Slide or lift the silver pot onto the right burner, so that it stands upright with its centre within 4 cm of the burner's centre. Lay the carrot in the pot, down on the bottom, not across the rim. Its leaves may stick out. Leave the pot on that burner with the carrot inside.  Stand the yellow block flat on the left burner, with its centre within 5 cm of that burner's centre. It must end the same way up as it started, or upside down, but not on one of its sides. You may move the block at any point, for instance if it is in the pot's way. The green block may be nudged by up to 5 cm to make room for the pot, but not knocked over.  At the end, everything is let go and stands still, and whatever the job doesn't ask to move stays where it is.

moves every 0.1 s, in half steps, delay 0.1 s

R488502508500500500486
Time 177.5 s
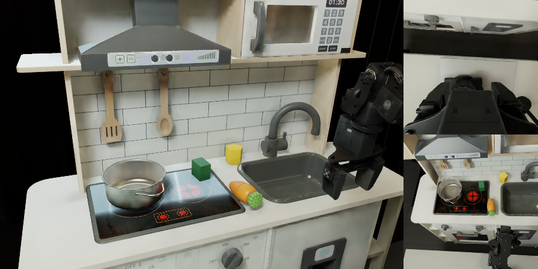C523 R554570356498600509409502458052

R474508510499496501486
R442516532500496500492
R414520549500496500500
R391528559497492500500
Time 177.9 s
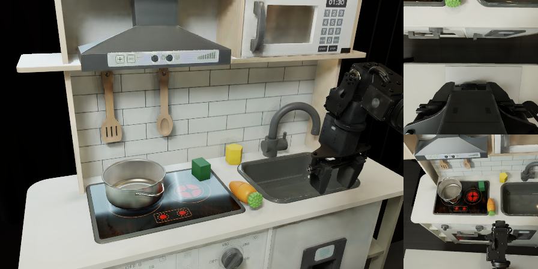C523 R547571361496599511407501462039

R384532563499492499500
R381534566499492496500
R380534567499494496500
R380536567500496497500
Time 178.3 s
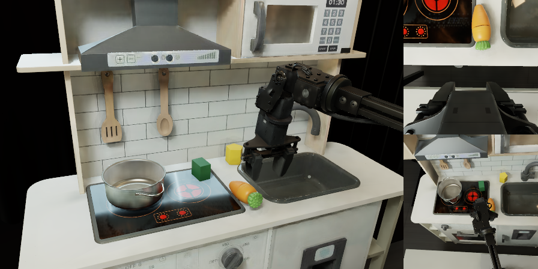C523 R525574375493599514407499463039

R381540566500498497500
R380540564
R380540564499498496500
R394540556500498494500
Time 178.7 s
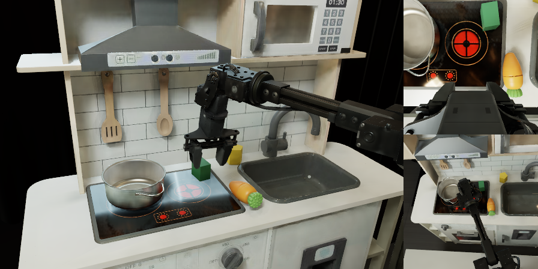C523 R501578390491598517407497465039

R410538544500496494500
R439532526497496494500
R464526511496498493500
R484516501496498493500
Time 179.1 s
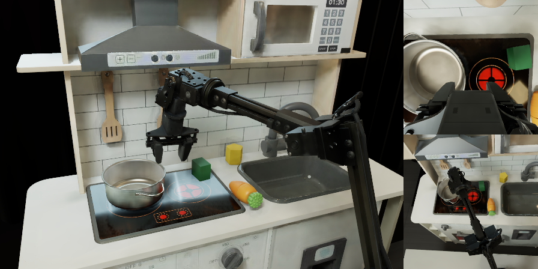C523 R486582400489597520407497465039

R496510493497498494500
R500506489497496494500
R500504489497496494500
R500506489497496494500
R500504489497496494500
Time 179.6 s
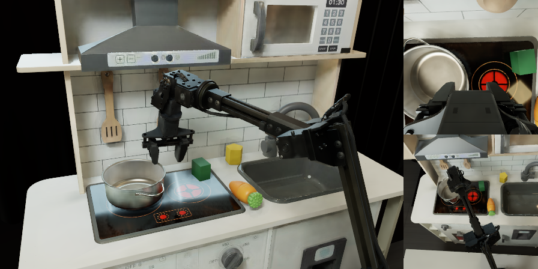C523 R484583401490598519406497465039

R500506492
R500502494
hold
hold
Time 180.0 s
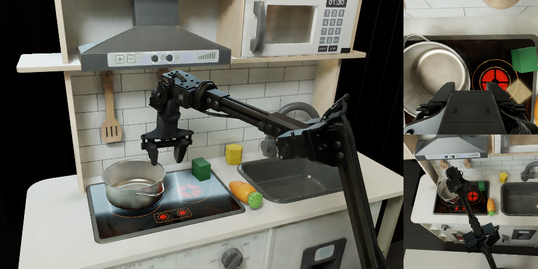C523 R484583400491598518407498464039

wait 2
R499512501
R494524503
R491536505
R487548507
R488542505
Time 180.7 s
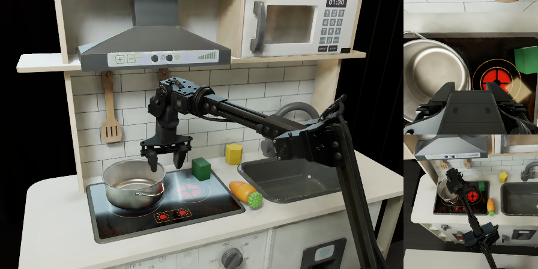C523 R484588400493598517407499464039

R491530505
R493518504
R496514504
R496508504503502503462
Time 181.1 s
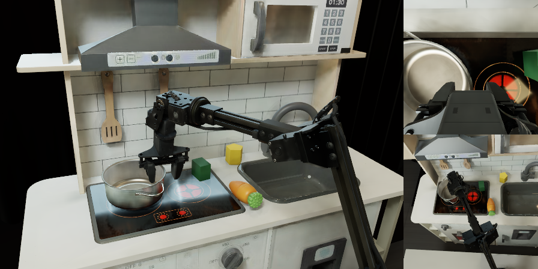C523 R483593401493598517407500463039

R496504504503502503462
R494502503503500503476
R496500501501500501493
R497502503501500501493
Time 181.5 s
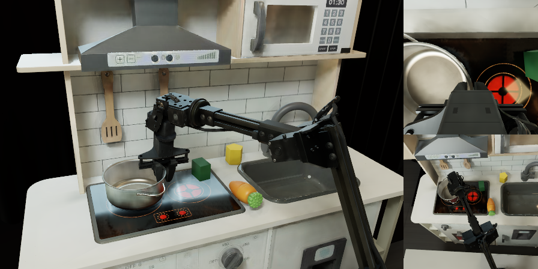C523 R483594401493598517407500464008

R497502503501500501493
R497486503
R499474501
R500462500
R501456499
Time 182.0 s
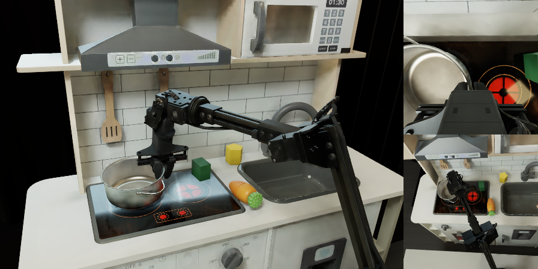C523 R482592401492598518407499464008

R500466500
R501482499
R503492497
R503492497
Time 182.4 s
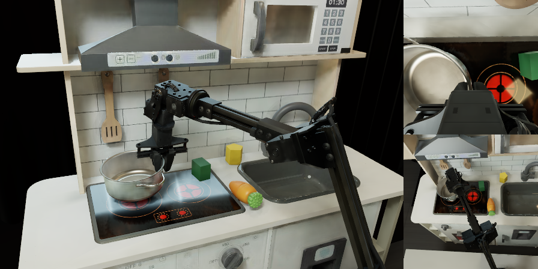C523 R482588402492598518406499465007

R503492497
R503492497
R501492499
hold
hold
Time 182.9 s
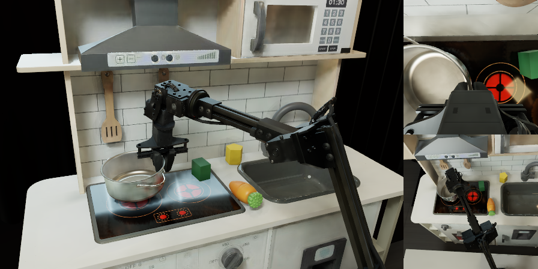C523 R482588401493598517406500465007

hold
R511500503
R521502505
R548502510
R570498514
R578492520504502507494
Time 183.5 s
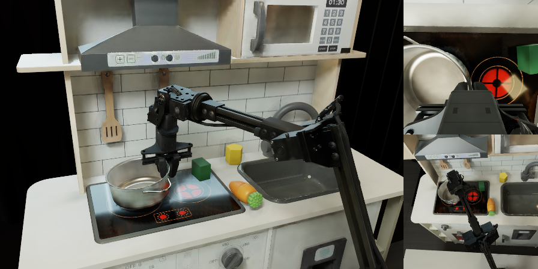C523 R486591400496599515407502462007

R582490525504504507494
R568498521503504506494
R552504515503504506494
R532508508503504506494
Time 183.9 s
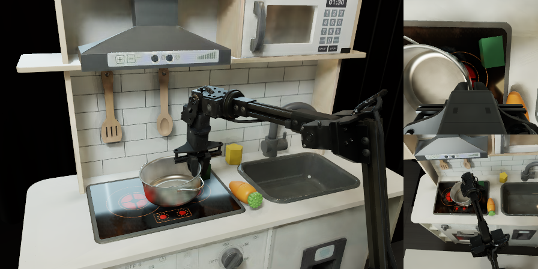C523 R500591404496599517407503463007

R524510505
R514512506
R511512506
R510512505499500501522
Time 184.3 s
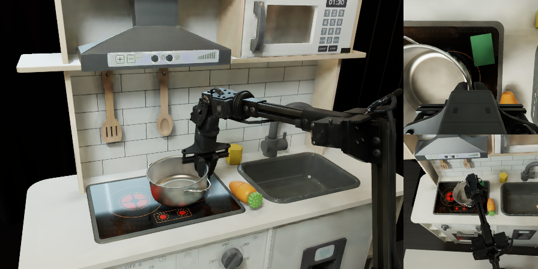C523 R503592404494598518407501464007

R510510505499502501522
R507506505499502501516
R504504504
R504504504
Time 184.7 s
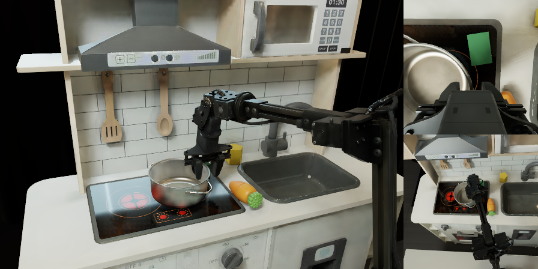C523 R504593404494598518407501463027

R503504503
R503504503
hold
hold
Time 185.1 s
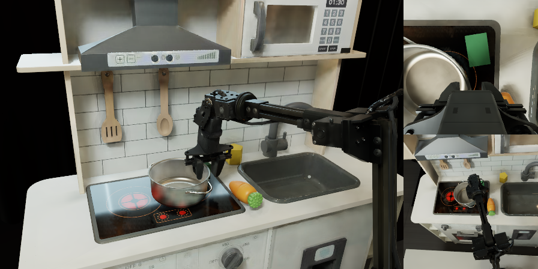C523 R505593405494598518407501464027

hold
hold
hold
R500488500501500501525
R500476500500500500525
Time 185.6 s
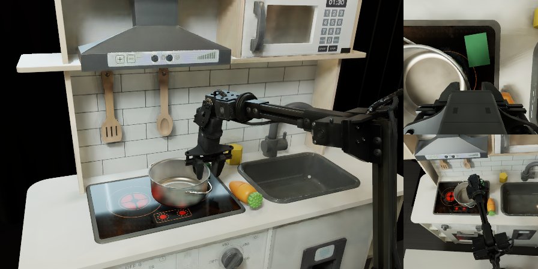C523 R505593405494598518407501464033

R500454500500500500514
R501434499
R514444492500498500500
R526458487501496501500
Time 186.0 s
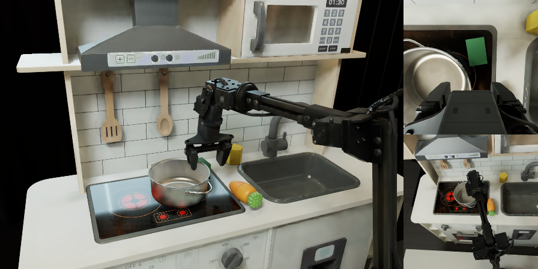C523 R505586405494598518407501463051

R543484479501492501500
R555504474500490500500
R559522473501492501500
R559528476504492502500
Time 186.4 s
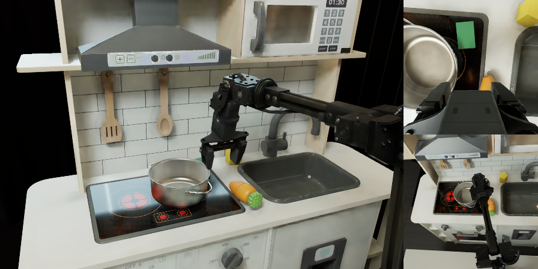C523 R513585401493598517410501457051

R545518481504494502500
R529508487
R512498495
R504494499
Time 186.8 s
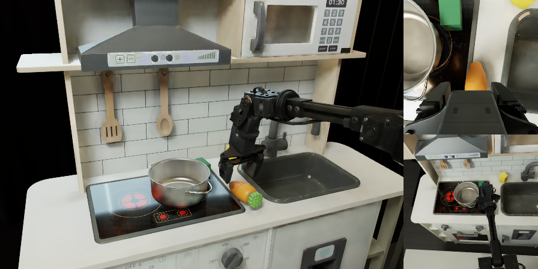C523 R520590398491598518412501453051

R501494501
R500494500
R500496500
hold
hold
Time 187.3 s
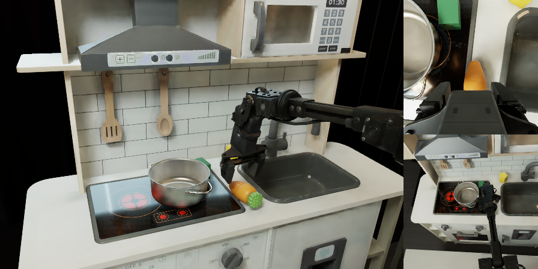C523 R521590398491598518412501453051

hold
R501510499
R506522497
R512540495
R512548495
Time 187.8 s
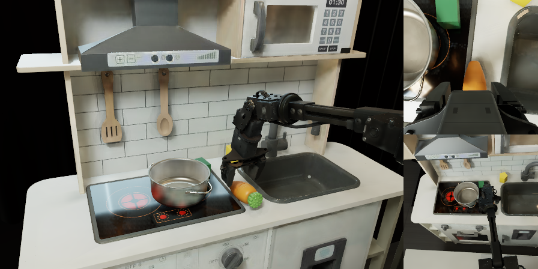C523 R521592398491598519412501453051

R509542495
R507534496
R504524496
R503520497
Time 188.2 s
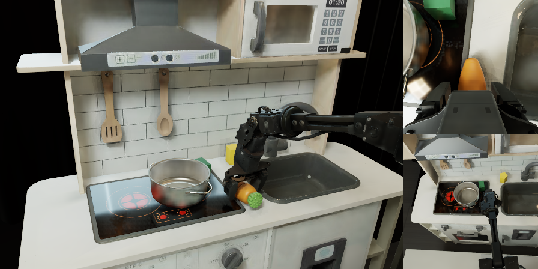C523 R523598397490598520412501453051

R500512500497498500460
R500508500497498500460
R503506500499500499463
R501504499499500499465
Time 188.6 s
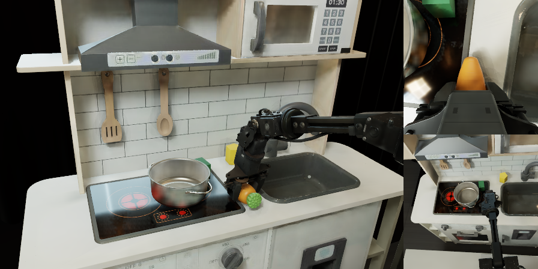C523 R523599397489597520412500452037

R501506499499500499465
R501506499499500499465
R503488500
R500470500
R500458500
R500450500
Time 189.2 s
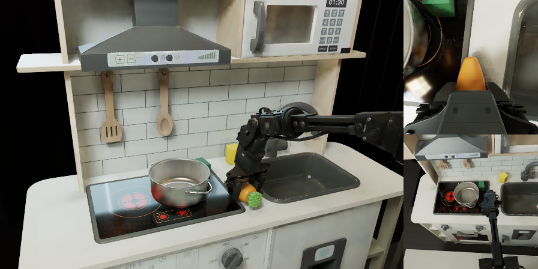C523 R523598397490598518412500453037

R500464500
R500482500
R503492497
R502492496
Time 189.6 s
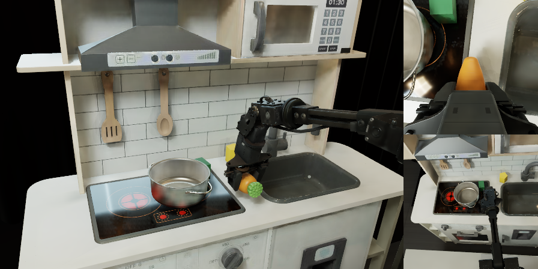C523 R523594397490598518412500453037

R503492497
R501494499
R500494500
R501496499
hold
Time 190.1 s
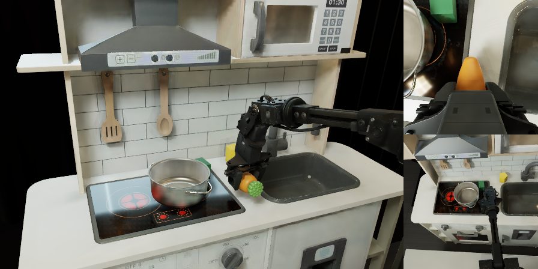C523 R523593397490598518412500453037

hold
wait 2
R496486501
R493472501
R467456503
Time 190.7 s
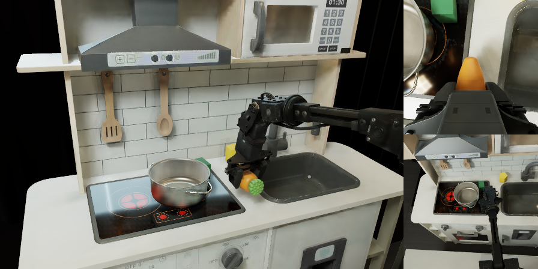C523 R523591397490598518412500453037

R442448502
R411458503
R388478500
R390508501497496494490
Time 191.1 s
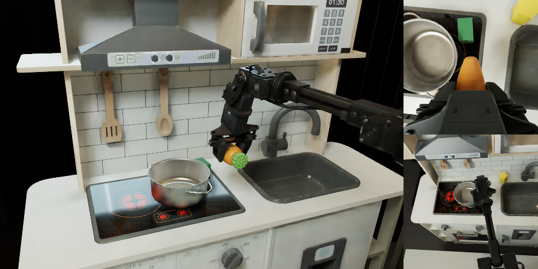C523 R512578398487597521411498455037

R397530500497494494490
R418556499496496496490
R432572497496498496490
R460576498
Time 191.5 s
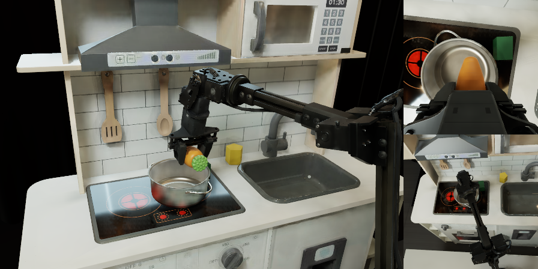C523 R495583398488598517411498454037

R476576500
R490560498
R494550500
R493536498
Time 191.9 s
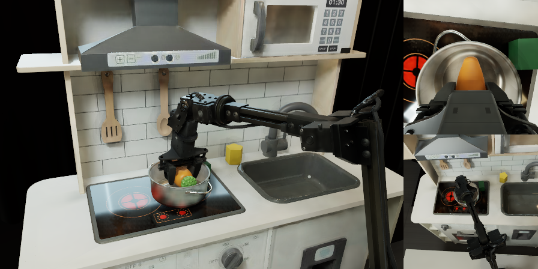C523 R492593399488598517412498453037

R494528500
R496520498503498497516
R494514500503498497516
R493512498501500499514
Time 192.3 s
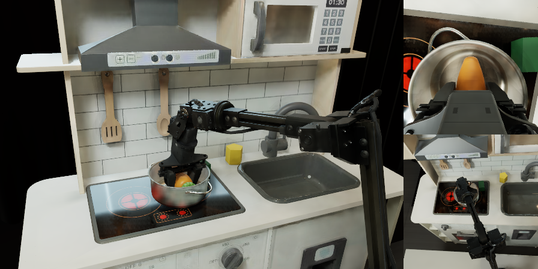C523 R492596399489598518412498453043

R493510498
R493512498
R493510498
R496510498
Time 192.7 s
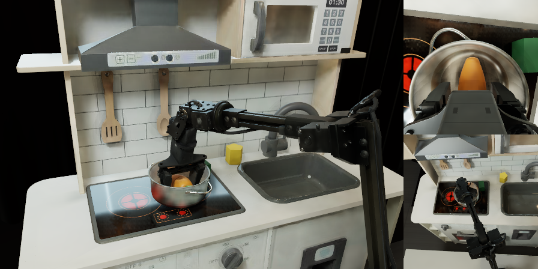C523 R491596399489598518412499453051

R499508499
hold
hold
hold
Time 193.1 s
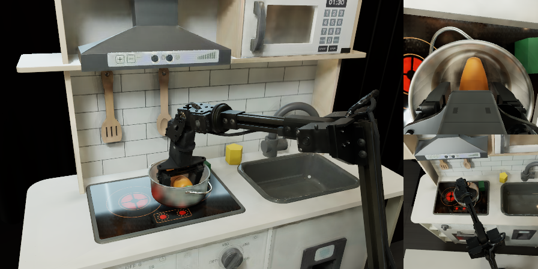C523 R491597399489598518412499453051

hold
R500486500
R500470500
R500438500
R500412500
R511416515506500503500
R522432526508502506500
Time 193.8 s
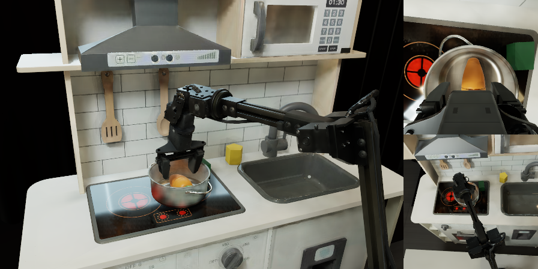C523 R490588399490598518411499454051

R542456546511506506500
R554470562517506506500
R576492588524512511500
R585508601529514514500
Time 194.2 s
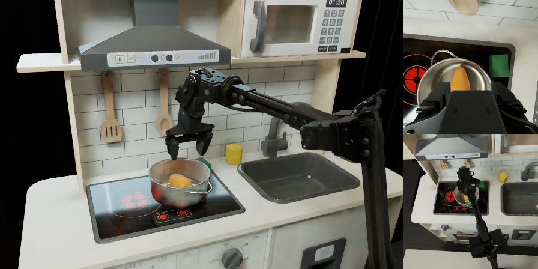C523 R495582408486595527411499455051

R596520604528516512500
R598520606528514512500
R585516593524514511500
R575518578518514511500
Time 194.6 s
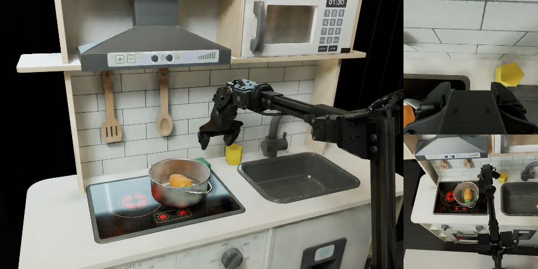C523 R511585428481586548407501462051

R550514552511508509500
R537516534504506504500
R520506519
R510502507
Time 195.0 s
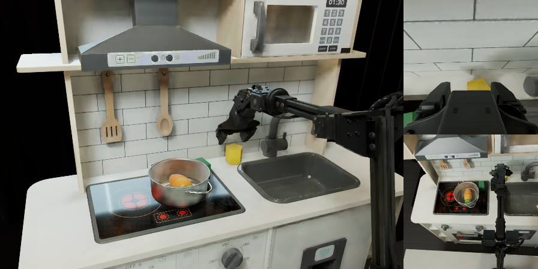C523 R520587437481581556406500467051

R506500503
R503498503
R503496503
R503498503
R504498502
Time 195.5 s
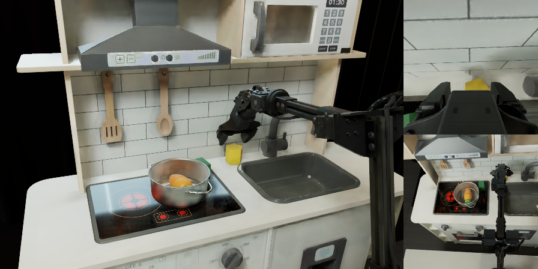C523 R520588438480581556406500467051

R504498502
R503498500
R500498500
hold
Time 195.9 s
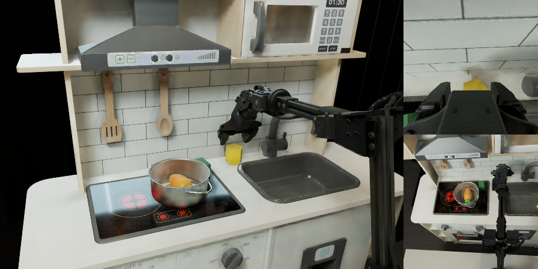C523 R520588438480581556405499467051

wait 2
R503510503
R505522506
R507534507
R508548506
R507544505
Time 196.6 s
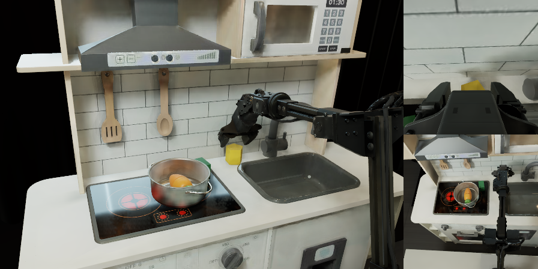C523 R521591439479580557406499467051

R506536503
R504526502
R503518500
R501510499499500499460
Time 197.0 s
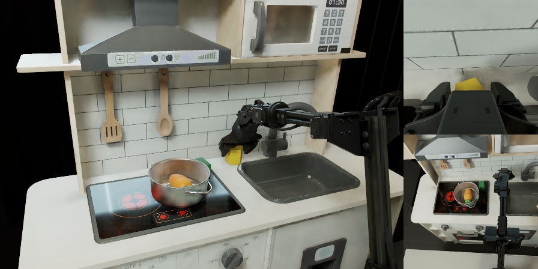C523 R521596440480580556406499467051

R501506499499500499460
R500504500500500500463
R501504499500500500463
R501506499499500499463
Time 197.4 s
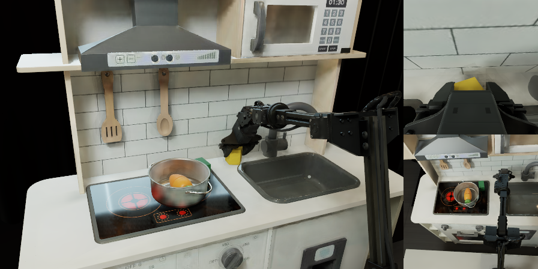C523 R522597440480580557406499467038

R502492496
R503478492
R503462492
R505454487
R503464492
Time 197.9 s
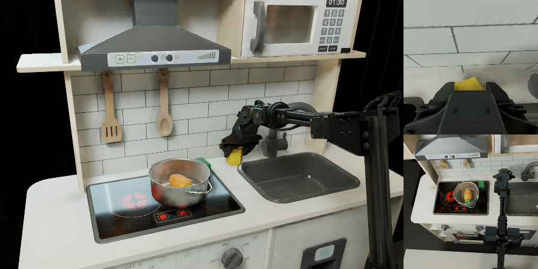C523 R522596439480581555406499467038

R502476496
R503482500
R503484500
R501486499
R501486499
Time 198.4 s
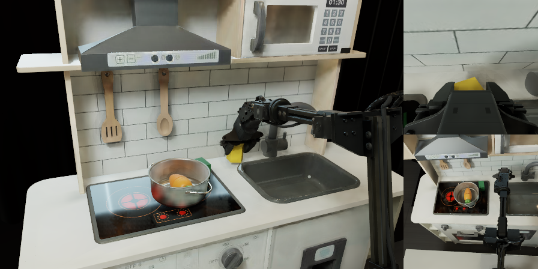C523 R522594438480582554406499467038

R501488499
R501492499
R500494500
hold
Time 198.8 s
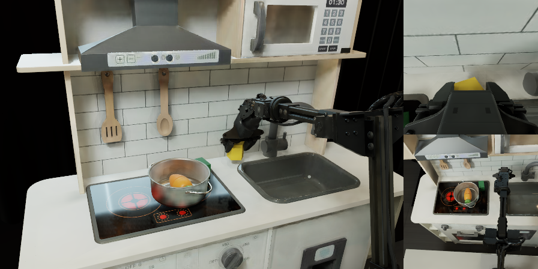C523 R522593438480581555406499467038

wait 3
R492490494500502500490
R482480487500504500490
R459458467503508500490
R440442452503514500490
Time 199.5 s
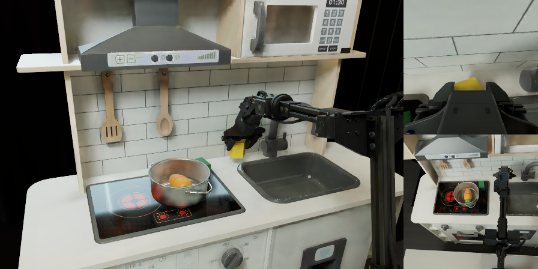C523 R523590437483582555404499472038

R408440432503512500490
R393444422503512500490
R389464418501514499490
R386480415501514499490
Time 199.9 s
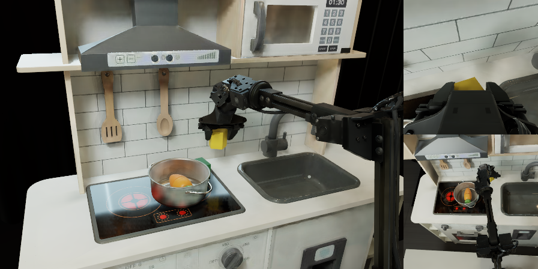C523 R508580425491582557401498487038

R385492413501514499490
R383500412501514499490
R385508413500514497490
R385514413497514494490
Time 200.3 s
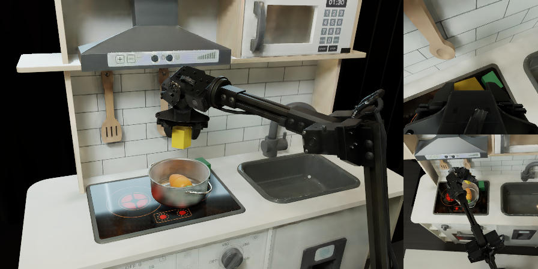C523 R489574410498581559400496503038

R393532419500514494490
R400550424500512494490
R421574437499508493490
R437586452500506494490
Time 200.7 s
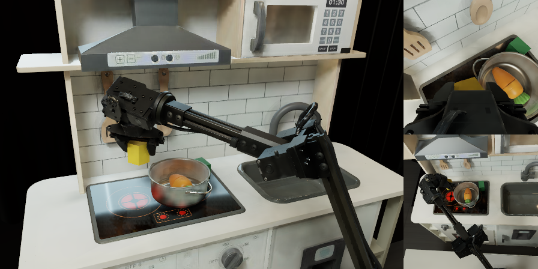C523 R471578396506581558401496516038

R464586470500504494490
R481582485
R490562493
R493550495
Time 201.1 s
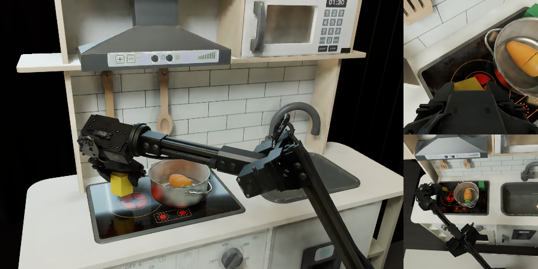C523 R465591391510582557402498521038

R492534497
R492526497
R492520497501496499515
R493518495501496499515
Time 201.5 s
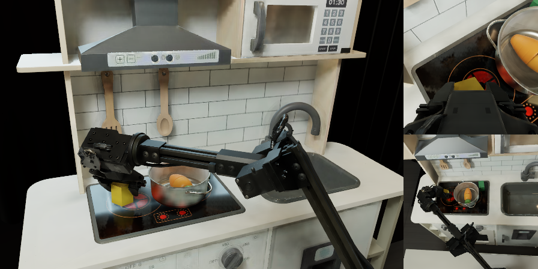C523 R465595391511582557402498521039

R492514497501496499513
R493514495
R493512495
R493512495
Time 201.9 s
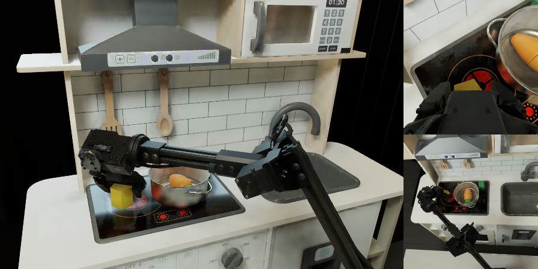C523 R465595391510582557402498520051

R493512495
R496508496
R499504499
hold
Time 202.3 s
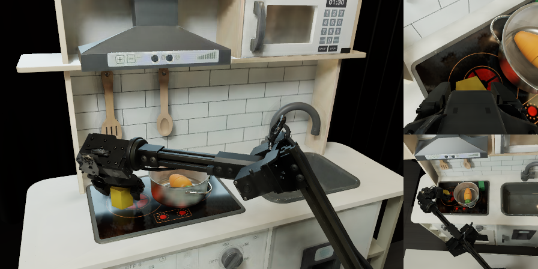C523 R465596391510581557402499519051

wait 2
R499488501
R499474501
R501450501
R504428499
R512436486
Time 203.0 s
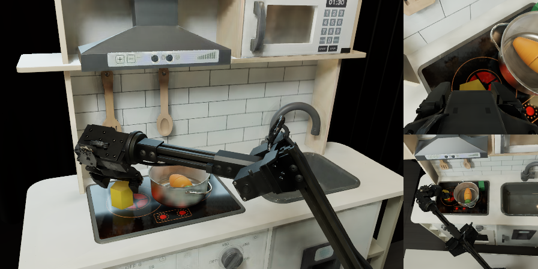C523 R464591391510581558402498519051

R518456475
R538472446
R557468423
R569460404
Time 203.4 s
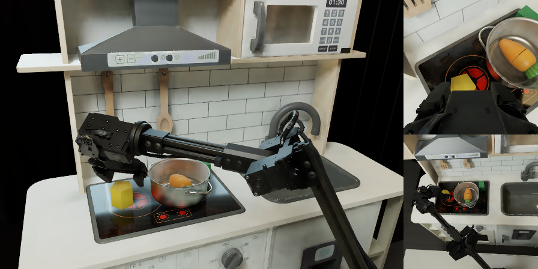C523 R469587385513581557402502519051

R575456396501498507500
R566460406501498507500
R556464422501496507500
R540474446
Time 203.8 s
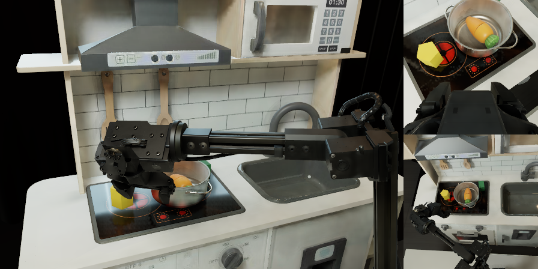C523 R481582366512582557402501519051

R528480463
R518486484
R512488495
R509490498
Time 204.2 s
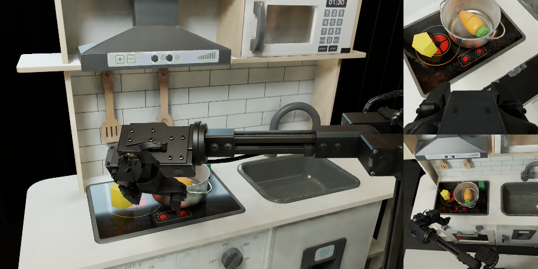C523 R485580360509581557401498517051

R509492498
R510490499
R509492498
R506494500
hold
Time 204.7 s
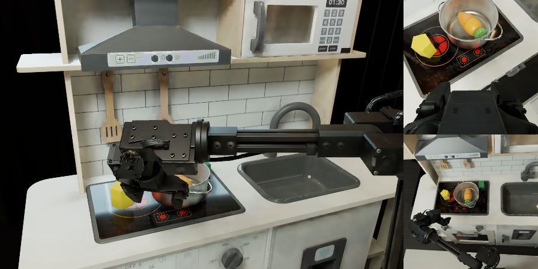C523 R485579360509581557402498518051

hold
hold
hold
hold
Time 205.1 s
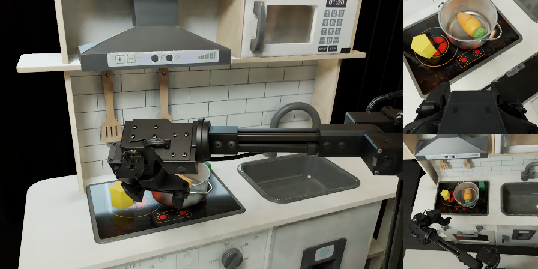C523 R486579360509581557402498518051

hold
hold
hold
hold
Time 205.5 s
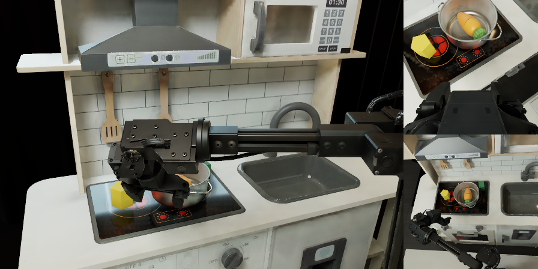C523 R486579360509581557402498518051

hold
hold
hold
hold
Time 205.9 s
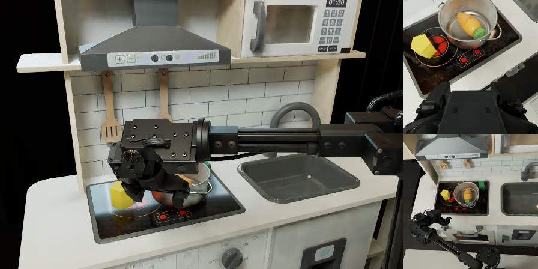C523 R486579360509581557402498518051

done
